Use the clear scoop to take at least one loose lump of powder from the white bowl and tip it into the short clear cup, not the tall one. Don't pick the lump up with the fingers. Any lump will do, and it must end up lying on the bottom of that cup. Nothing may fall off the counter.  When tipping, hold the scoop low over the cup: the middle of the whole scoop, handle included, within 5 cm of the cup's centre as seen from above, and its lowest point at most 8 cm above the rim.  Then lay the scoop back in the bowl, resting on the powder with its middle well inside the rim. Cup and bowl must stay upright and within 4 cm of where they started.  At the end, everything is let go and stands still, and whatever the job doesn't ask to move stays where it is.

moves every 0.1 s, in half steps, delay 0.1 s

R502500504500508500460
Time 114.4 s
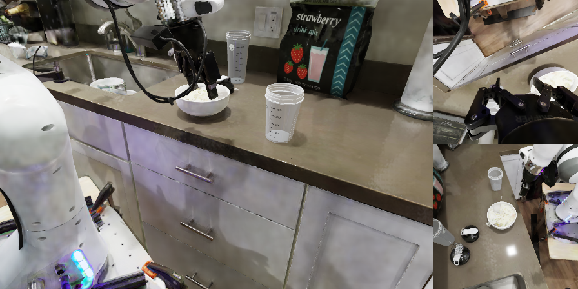C533 R495573409523597502448511585088e397478327

R505500509499514503460
R509498518500530504460
R515496528499544507460
R523492542499562512467
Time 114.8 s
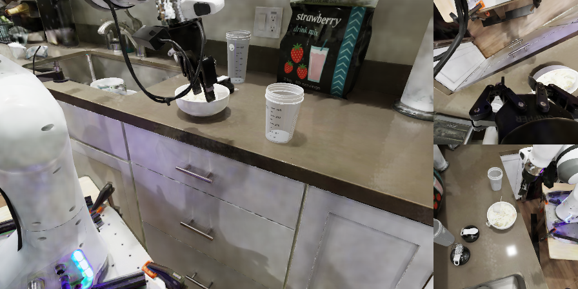C533 R496573410523597501457509590057e399477330

R528492551501576515477
R530492559502586517486
R532494564503592519495
R532494567504594520500
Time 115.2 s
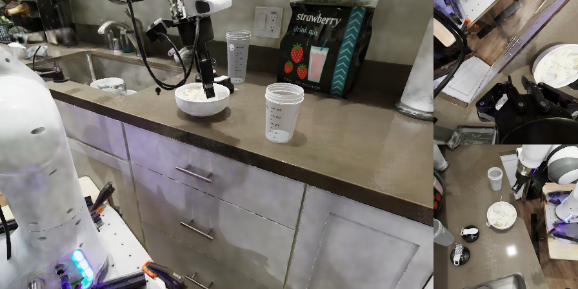C533 R499573416517598495495506600033e405474340

R532494567506594520500
R531494565508592519500
R528492564509590516500
R525492559510584515500
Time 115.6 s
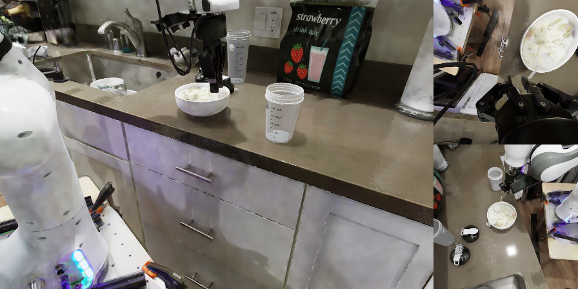C533 R504573425508600494540502592033e415471349

R520490555509578513500
R517490548508566511500
R514490543507558510500
R509490534505546509500
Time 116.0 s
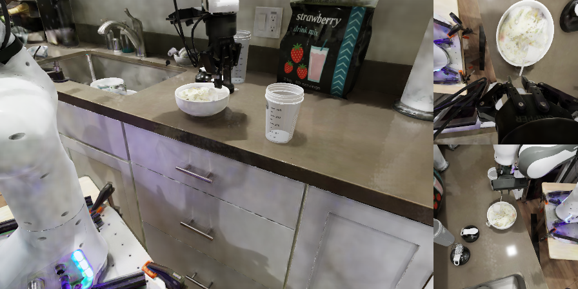C533 R507572432503600498569499572033e421471354

R505490527504538507500
R502490521504530507500
R502490517503524505500
R500490513503518505500
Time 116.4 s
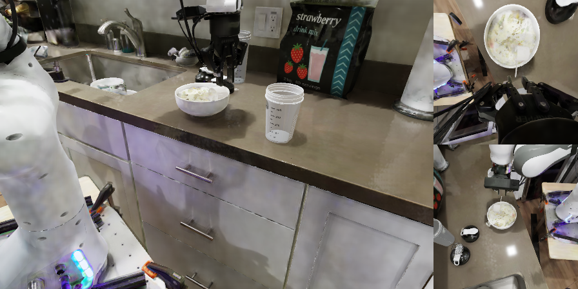C533 R508572434502600499580499560033e424471355

R499492512501512506500
R499492510501508506500
R498492508500506504500
R497492506500504504500
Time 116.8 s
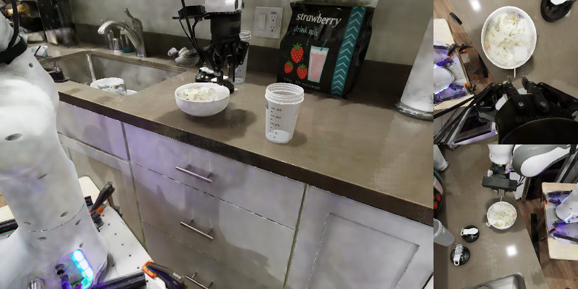C533 R509572435502600500582499558033e425471355

R497492506500504504500
R497492506500504504500
R498492505500504504500
R498492505500504504500
R498492505500504504500
R498492505500504504500
R498492505
R497492504
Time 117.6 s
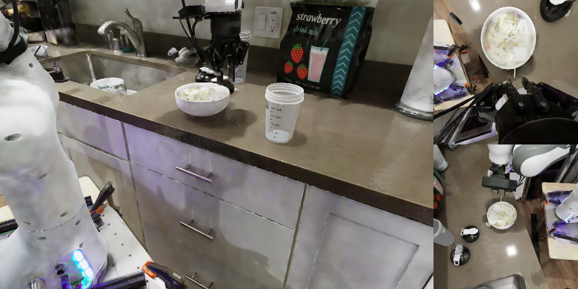C533 R509572435502600500582499557033e425471355

R497494504
R499496503
R498500501
hold
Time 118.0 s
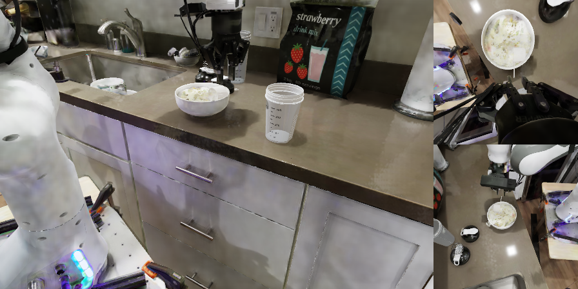C533 R509571436501600500583500556033e425471356

hold
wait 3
R500508500500500500486
R501518502500500500486
R503534501500498500489
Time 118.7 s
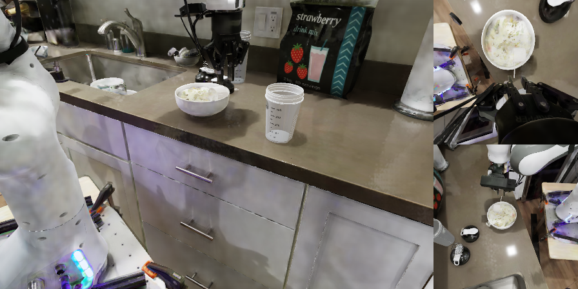C533 R508572436500600500583500556021e426471356

R504544503
R507546501
R510540501
R509536500502498495500
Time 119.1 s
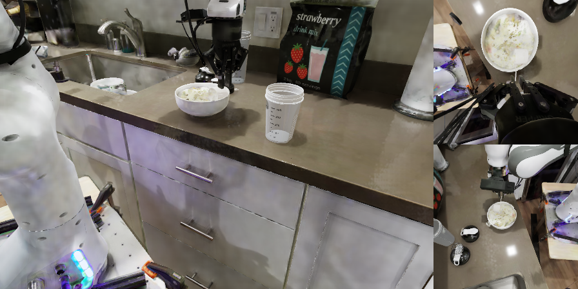C533 R508576436497600499582503557019e428471357

R508532498502498492500
R507530496502498492500
R509530495502498492500
R509526495501498493500
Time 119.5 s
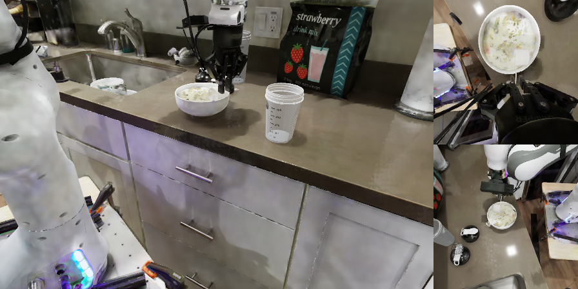C533 R508580437497600499582503557019e430471358

R509526495501498493500
R509526495501498493500
R509522495500498491500
R509518495501498490500
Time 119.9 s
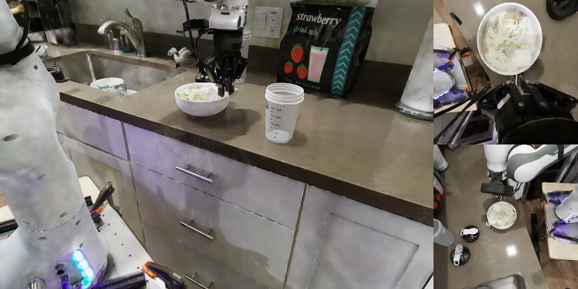C533 R508582437496600500582504557019e431471358

R508512493501498490500
R508510493500498491500
R508510493500498491500
R508510493500498491500
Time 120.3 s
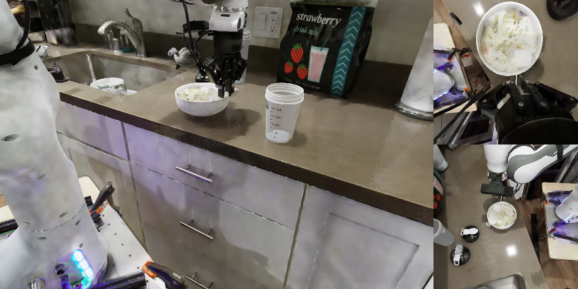C533 R508582437496600500582503557019e432471359

R510510493500498491500
R510510493500498491500
R510510493500498491500
R510510493500498491500
R510510493500498491500
R507508492500500491500
R502506492499500494500
R500500496
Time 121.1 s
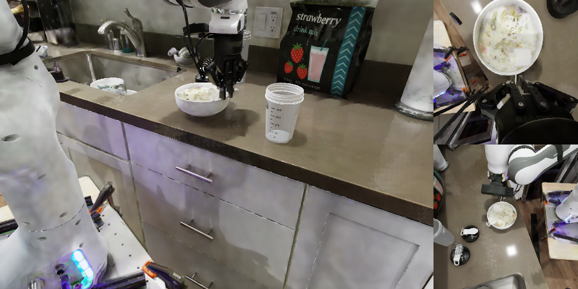C533 R509584437498600500582501557019e432471359

R500496496
R501496497
R501496497
R501496497
R500496496
R500496496
R498496496
R498496496
R498496496
R498496496
R498496496
R499496498
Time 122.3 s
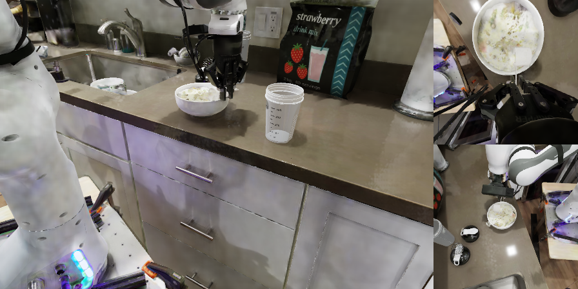C533 R509584436500600500582500557019e431471358

hold
hold
hold
hold
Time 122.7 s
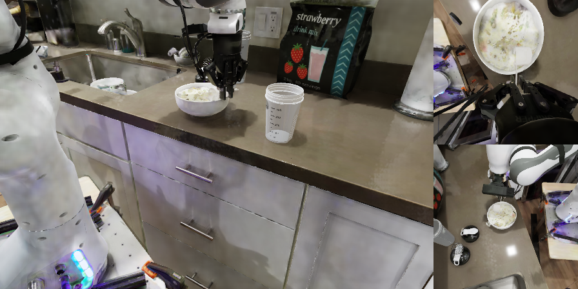C533 R509583436500600500582500557019e430471358

hold
R499502503500500500481
R499502503500500500481
R499502503501500502484
R499500503501500502494
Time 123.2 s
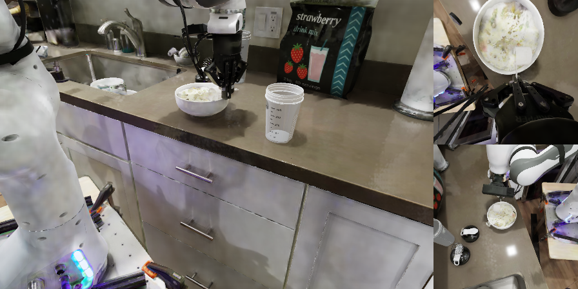C533 R509583436500600499582500557003e430471358

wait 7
R499488503
R499474503
R497458504501486502496
R496446505501474502496
R490450507499452503496
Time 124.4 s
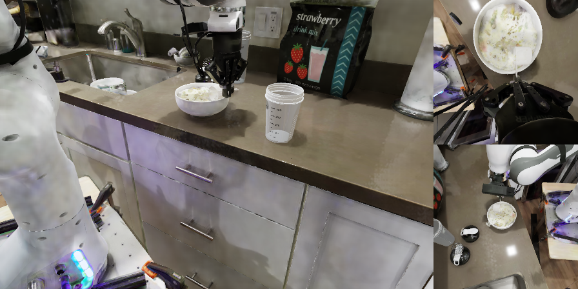C533 R510581436502600500580499560003e429471358

R484460509498436505496
R479476511497428506496
R478486514495424507496
R478492514495430507496
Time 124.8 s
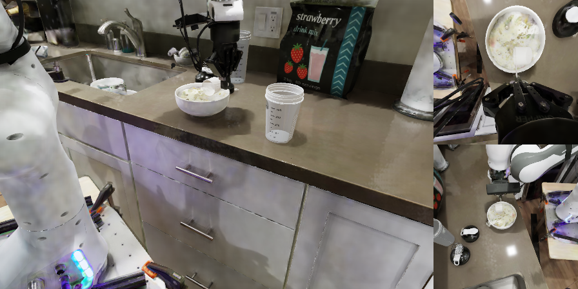C533 R507577439502600500556499583003e428471357

R480494513496434505496
R485498510496446505496
R488502507496454505496
R494508501496470505496
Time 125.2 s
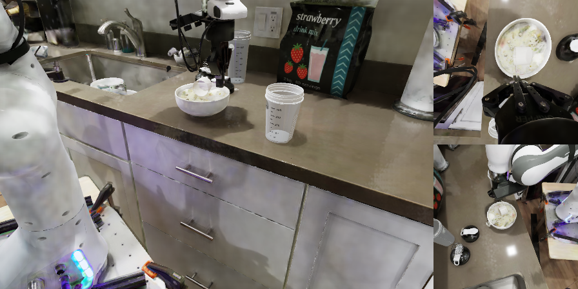C533 R504577441501600500531499595003e428471357

R498514496496482505496
R502514495496488505496
R502512495495492503496
R502510495496494502496
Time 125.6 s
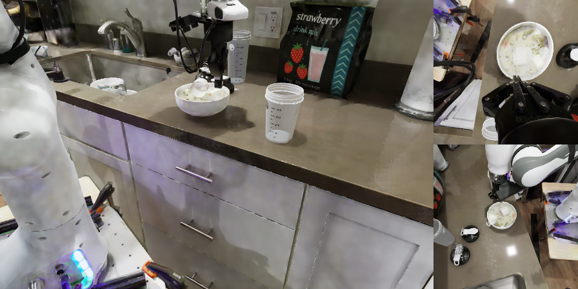C533 R504577441501600500525500597003e428471357

R503506496496494502496
R504504495496494502496
R504504495496494502496
R504504495496496502496
R504504495496496502496
R504504495496496502496
R504504495496496502496
R504504495496496502496
R503504496496496502496
R503504496
hold
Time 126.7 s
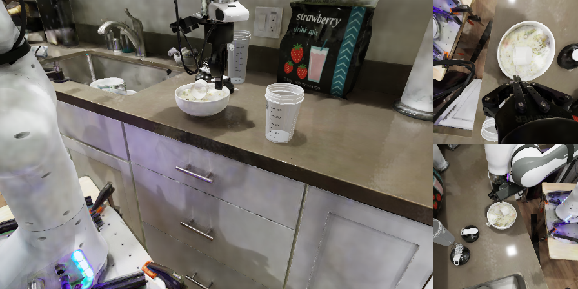C533 R504578441500600499524501597003e429471357

hold
hold
hold
hold
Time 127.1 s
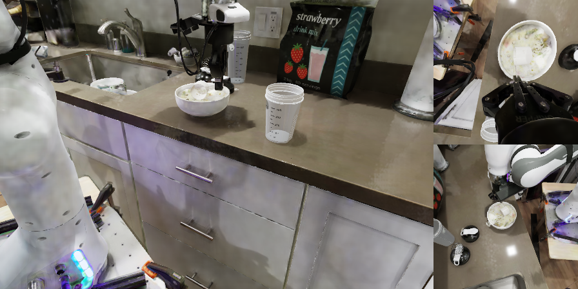C533 R504579440500600499523501597003e429471357

hold
hold
hold
hold
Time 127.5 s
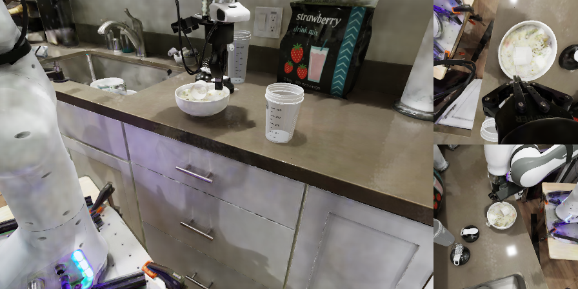C533 R504578441500600498523502597003e429471358

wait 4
R503504501
R504508503
R503512501
R503514501
R503512496
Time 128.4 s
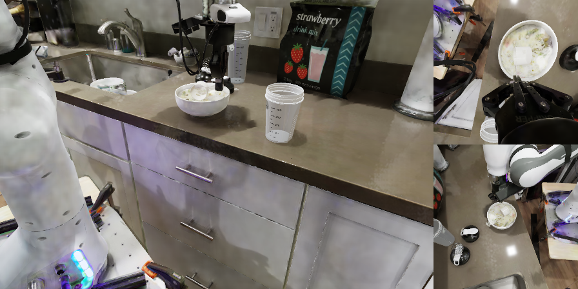C533 R504580440499600498523503597003e430471358

R502510492
R501508486
R498506479
R495508469
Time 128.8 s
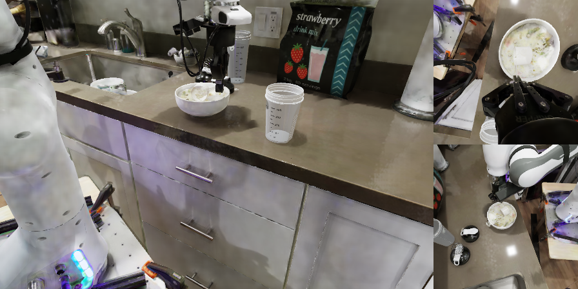C533 R505580440498600497523503597003e431471358

R490508460
R488506457
R484506454
R483506459
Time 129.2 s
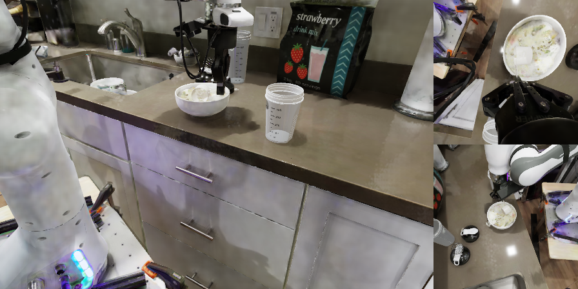C533 R505581436498600496522504597003e429471357

R482506467
R483506473
R484506479505502497496
R484504483505502497496
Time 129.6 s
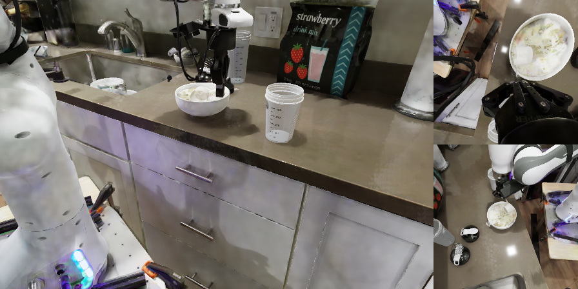C533 R505581432499600495522505597003e427471356

R486500487506502499496
R487498489502502499496
R488494491498502501496
R487490493489502501496
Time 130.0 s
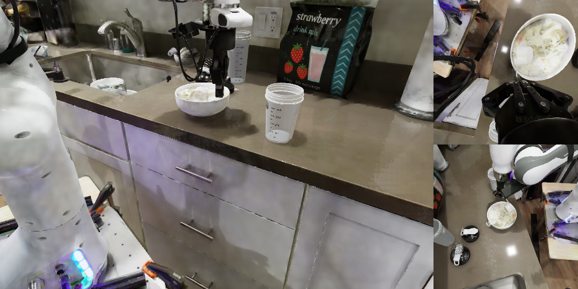C533 R504581432499600495522505597003e427471356

R489486497479502502496
R494486506470502503496
R499490512464504506496
R502500512473504505496
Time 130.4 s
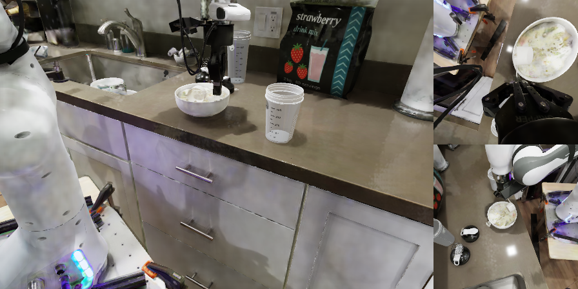C533 R502578431498598482521518596003e429471357

R504506512484504504496
R505508509494504501496
R501504506
R497498504
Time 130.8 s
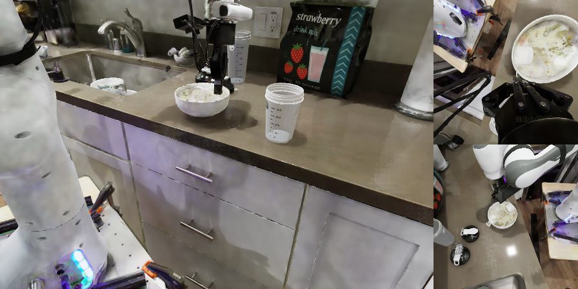C533 R503579432496597476520524595003e435472360

R496496505
R495498503
R495498503
R495500503
R495500503
R495500503
R495500503
R495500503
R496498502
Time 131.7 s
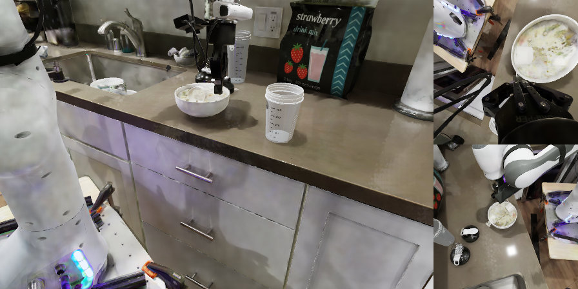C533 R503579432496597476521524595003e435472361

hold
hold
R503498496
R503498496
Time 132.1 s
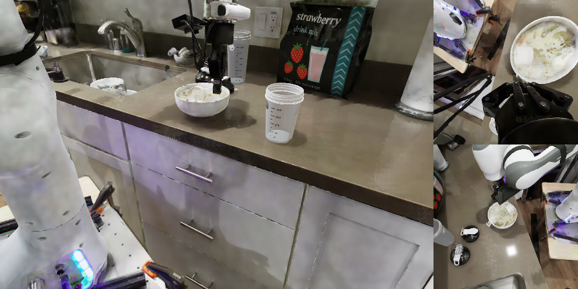C533 R503579433496597476522524595003e435472361

R503498496
hold
hold
hold
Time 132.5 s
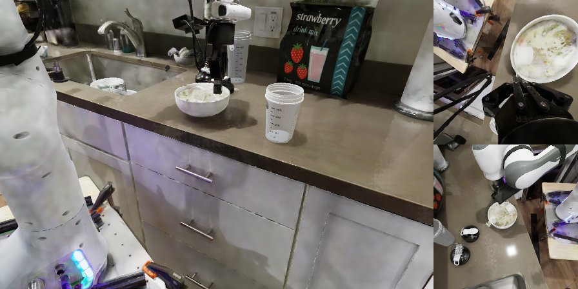C533 R503579432496597476522524594003e435472361

hold
hold
R500490500496500502496
R499480503490500503496
R506464503486502503496
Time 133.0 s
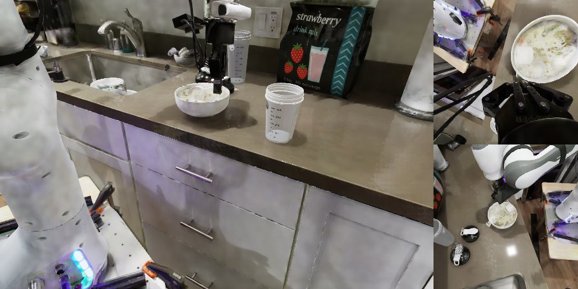C533 R503577432496596474522526594003e435472361

R511454508482506505496
R534448495488520507496
R557444483494532510496
R581442465503544510496
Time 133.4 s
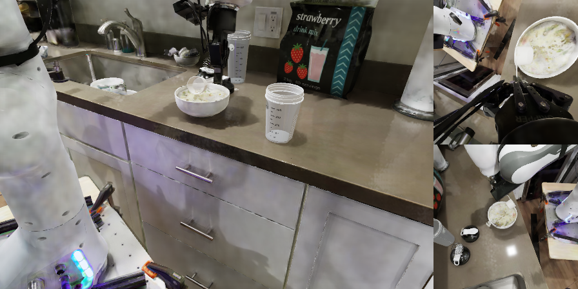C533 R505568429493594467528533590003e437472361

R596440455508554511496
R600444450514558513496
R601448452518560513496
R610464455519560510496
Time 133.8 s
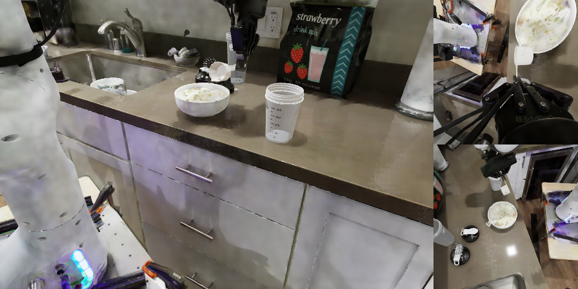C533 R521557418483595474551531580003e443473360

R619476454518558508496
R620494461516552509496
R618506466516546509496
R608516476514538509496
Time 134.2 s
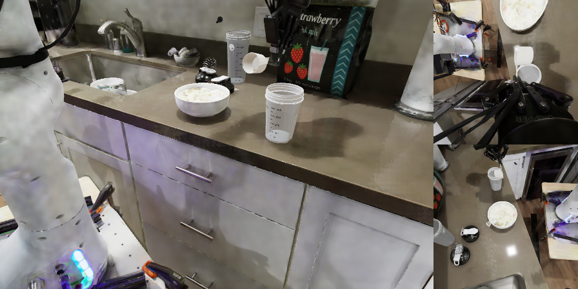C533 R536553408477596485569527567003e450474359

R596518485513532507496
R579516494512526505496
R566512501510522506496
R547510507509516504496
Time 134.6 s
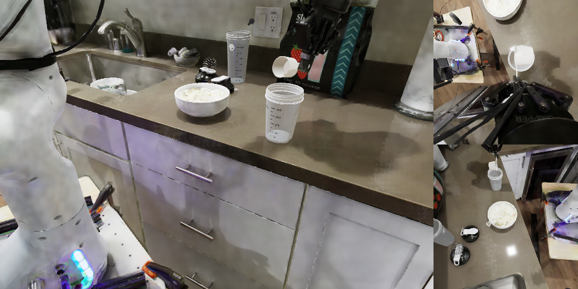C533 R551554401475596493580525555003e460478358

R533508512509512504496
R520508516507508505496
R511508517507506505496
R506508520507504505496
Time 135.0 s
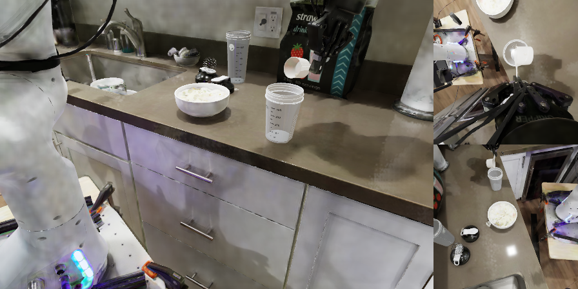C533 R555554400474596494581525552003e463479358

R505508518506504503496
R505510518506502503496
R504510516506502503496
R504510516506502503496
R504510516506502503496
R504510516506502503496
R504510516506502503496
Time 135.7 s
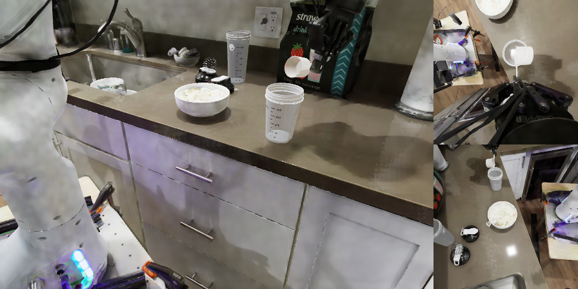C533 R555554401474596495582525552003e464480358

R503510514505502504496
R504508512
R504504507
R501502506
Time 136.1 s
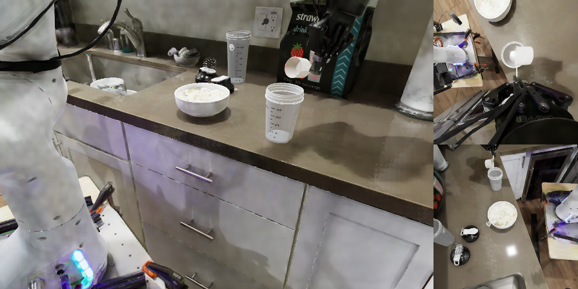C533 R556555402472596497582525552003e465480358

R498498505
R498498505
R497498504
R497500504
R497500504
R497500504
R497500504
R497500504
R497500504
R497500504
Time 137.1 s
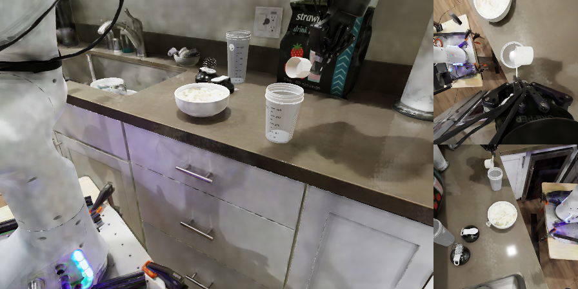C533 R556555402472596497582525552003e465480359

hold
hold
hold
hold
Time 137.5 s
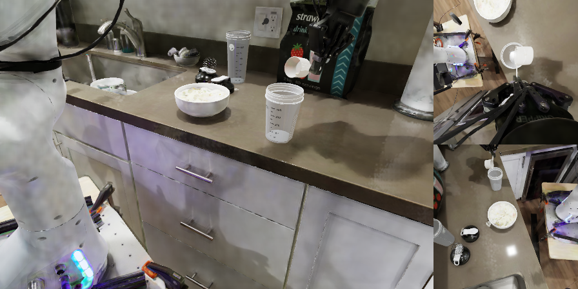C533 R556555403472596497582525552003e465480359

hold
R498500501503500496496
R496502502505500493496
R492504502513500482496
R488508502519500472496
R477508494525498462496
R465508485527498454496
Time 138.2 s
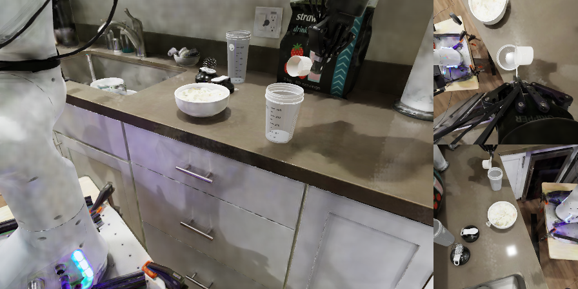C533 R558556406480598505584514553003e460478357

R458508473530498450496
R454510466531500447496
R451514460530500445496
R453518459530500445496
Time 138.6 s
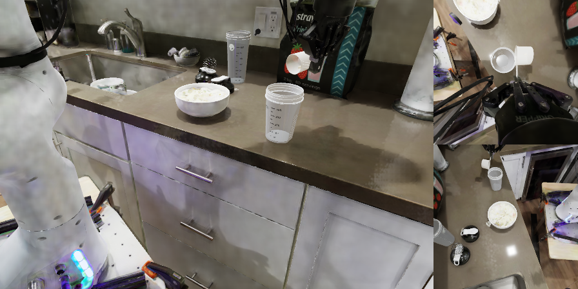C533 R556555407502597523584486552003e443472353

R453520459530500445496
R456522460527500445496
R457522462525502446496
R459520465524502448496
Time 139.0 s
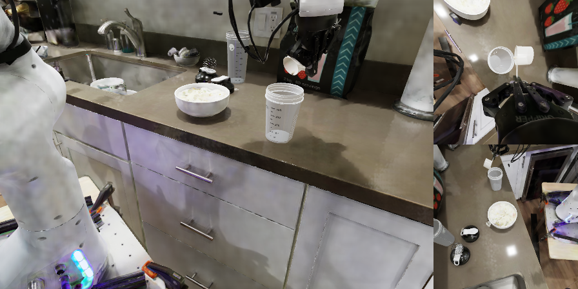C533 R554557405525588540577457546003e428470349

R460518467518502454496
R464516467513502461496
R470514469506500469496
R474510473503500476496
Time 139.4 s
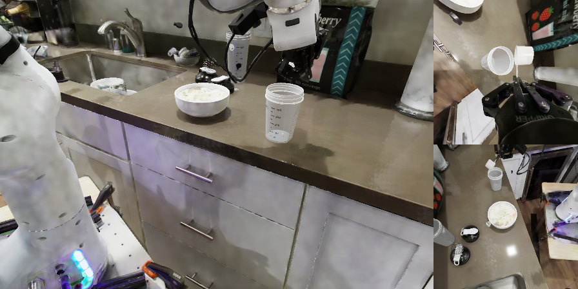C533 R552559404540577550569439539003e420470345

R480508475499500482496
R482506475497500486496
R485506476494502489496
R485506476494502489496
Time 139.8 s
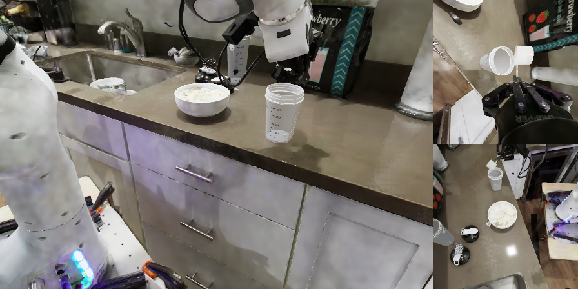C533 R551559403543574552566435538003e419470343

R486506478493502492496
R484506479493502492496
R484506479493502492496
R484506479493502492496
R484506479493502492496
R484506479493502492496
R484506479493502492496
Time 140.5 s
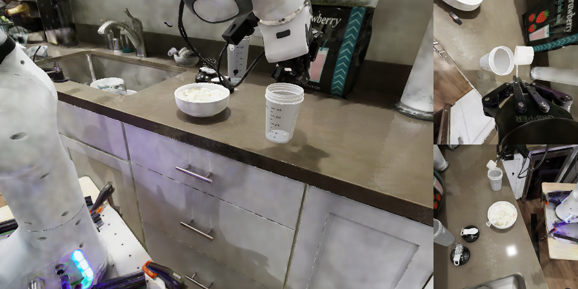C533 R551559403544574551566435538003e419471343

R485504481493500492496
R486502487494500494496
R492500493
R496500497
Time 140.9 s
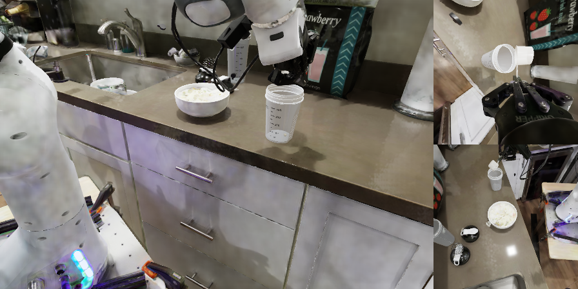C533 R549560401546574550565434538003e417471342

hold
hold
hold
hold
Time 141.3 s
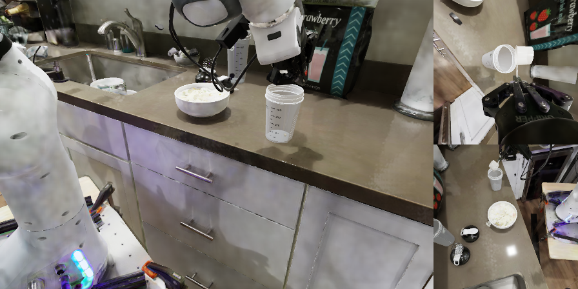C533 R549559401546573550564434539003e416471341

R501502497
R503502496
R503502496
R503502496
R503502496
R503502496
R491500505497498506496
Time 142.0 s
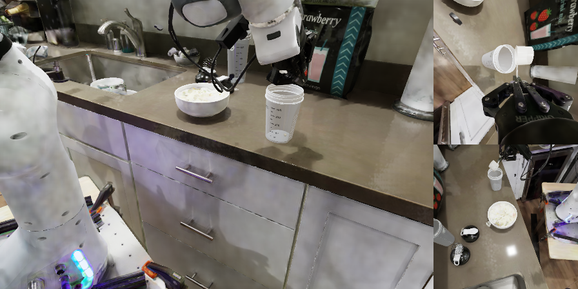C533 R549559401546574549564434539003e416471342

R481496515494496510496
R450488538488492525496
R423478560484490538496
R403468577478488548496
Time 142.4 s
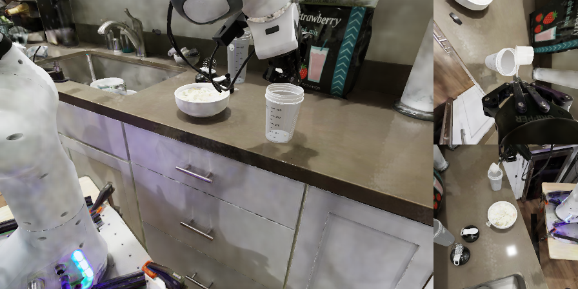C533 R543560405538580546566442547003e414471343

R394462582474490553496
R388476588473488555496
R386490588474488557496
R387522590477488558496
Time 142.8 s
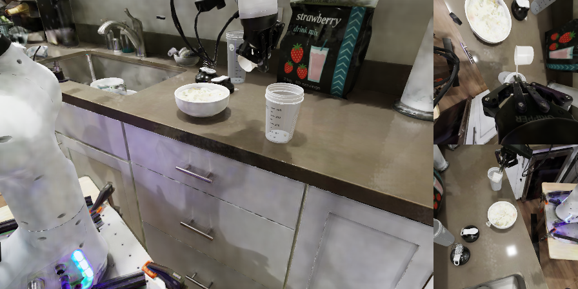C533 R525557419513592536573466559003e411472347

R389546594479488559496
R395572593485488556496
R400588593490488553496
R411588584494490548496
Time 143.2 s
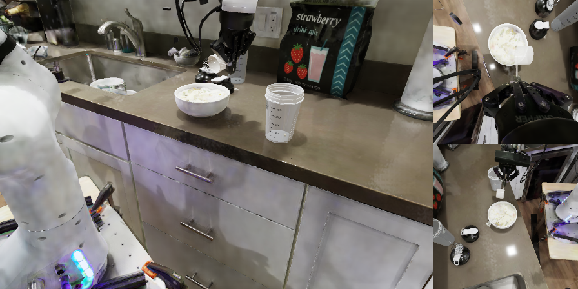C533 R507566431489596527574490567003e417471350

R418582580497492545496
R439572564501496536496
R458564552502500529496
R478550539504502520496
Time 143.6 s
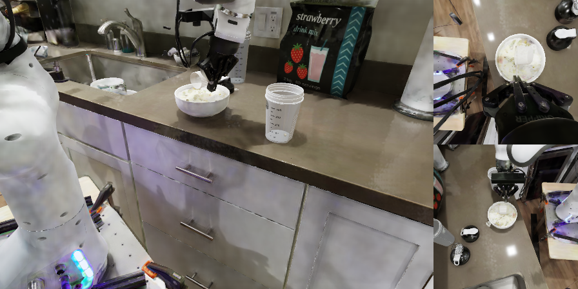C533 R497580437472593523571504570003e427471355

R493540533505504513496
R498528530505504509496
R499522528506502506496
R498510526506502506496
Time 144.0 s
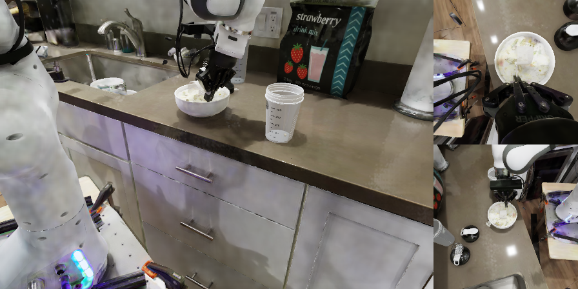C533 R496586439470593522571507570003e432471357

R497504524507502505496
R496502522507502505496
R496502522506502506496
R496502522506502506496
R497502520506502506496
R497502520506502506496
R495502521506502506496
R497502520506502506496
R497502520506502506496
R499502519505502504496
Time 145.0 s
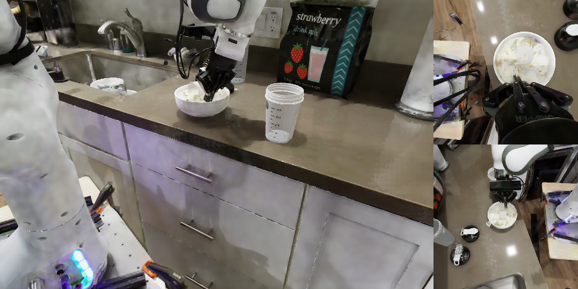C533 R495587440468592523572507570003e433471357

R501500515
R503498510
R502498508
R503498505
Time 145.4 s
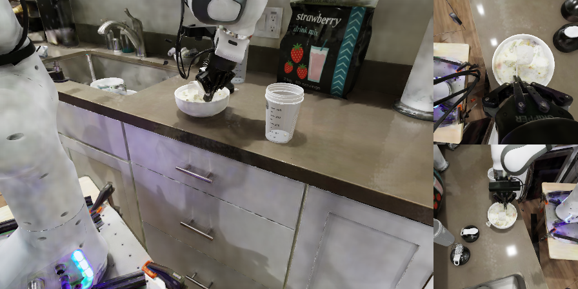C533 R495587441468591524572507569003e434471358

R503498505
R503498505
R503498505
R503498505
R503498505
R502498504
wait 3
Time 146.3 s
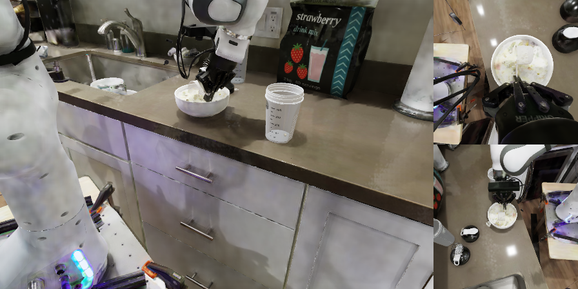C533 R496587442468591525572507569003e435471358

hold
R500498500500500500519
R499498498500500500519
R499498498500500500517
R499498498500500500508
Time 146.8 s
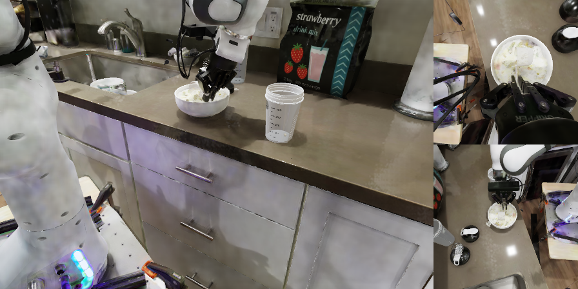C533 R496587442468591525572507569022e435471358

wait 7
R501488497
R503478496
R505450493
R507426487
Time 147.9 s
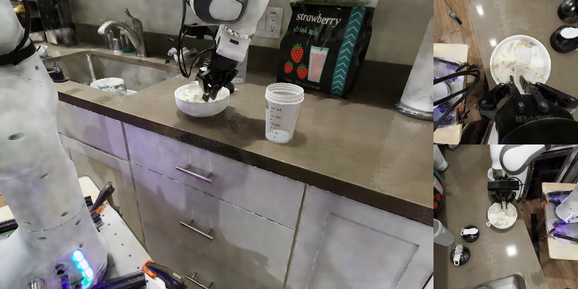C533 R497585442468591526572506569023e434471357

R506410481498498501530
R506406478498498501530
R503420476496500500527
R503434476494500501518
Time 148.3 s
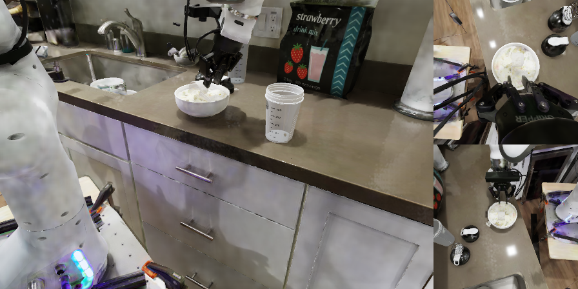C533 R499573442468590528571503570043e431471355

R500456475491500500510
R500472475489502501500
R500486475489502501500
R501494477489502501500
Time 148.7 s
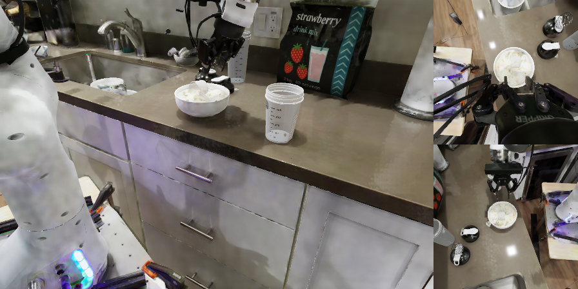C533 R499567442468590529571503570053e429470354

R501498477489502501500
R499498478489502501500
R499498478489502501500
R499498478489502501500
R499498478489502501500
R499498478489502501500
R501498481491502500500
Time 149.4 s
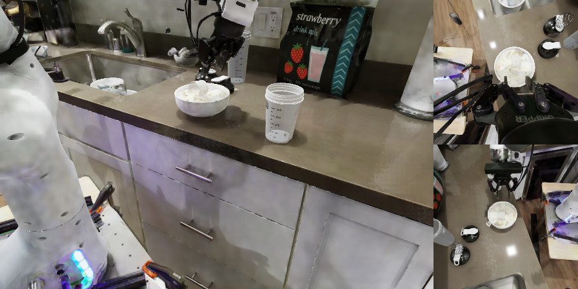C533 R499567441468591527571505570053e428470354

R501498488
R499500494
hold
hold
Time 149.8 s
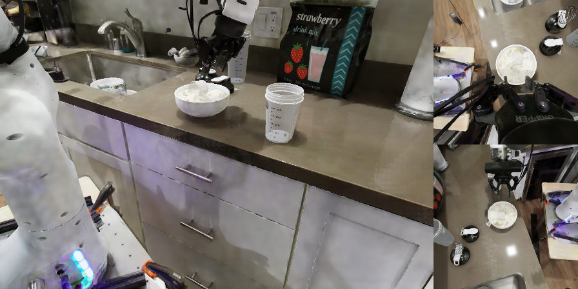C533 R499566439468591525572506569053e428470354

hold
hold
hold
hold
hold
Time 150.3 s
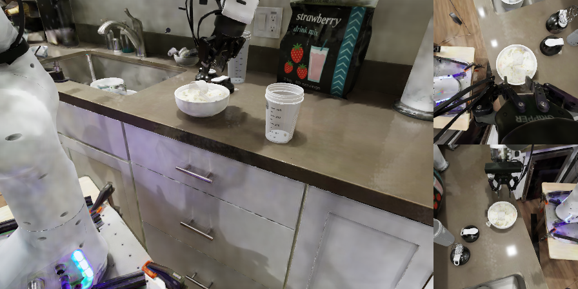C533 R499566439468591525572507569053e428470354

hold
hold
hold
hold
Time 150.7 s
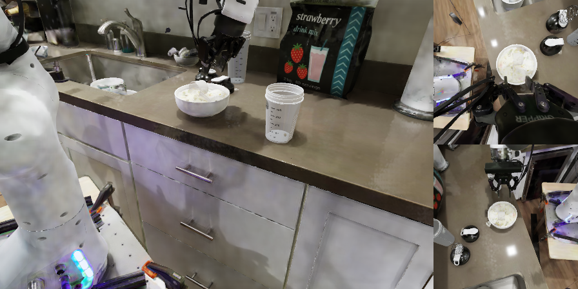C533 R499566439468591525572506569053e428470354

hold
hold
hold
hold
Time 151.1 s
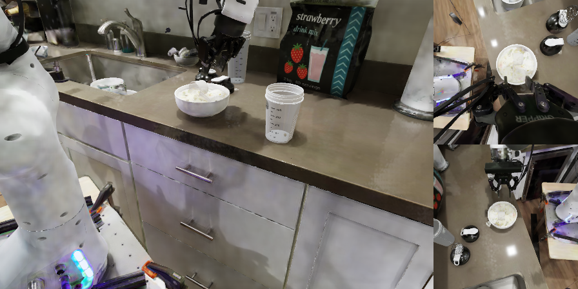C533 R499566439468591525572506569053e428470354

done
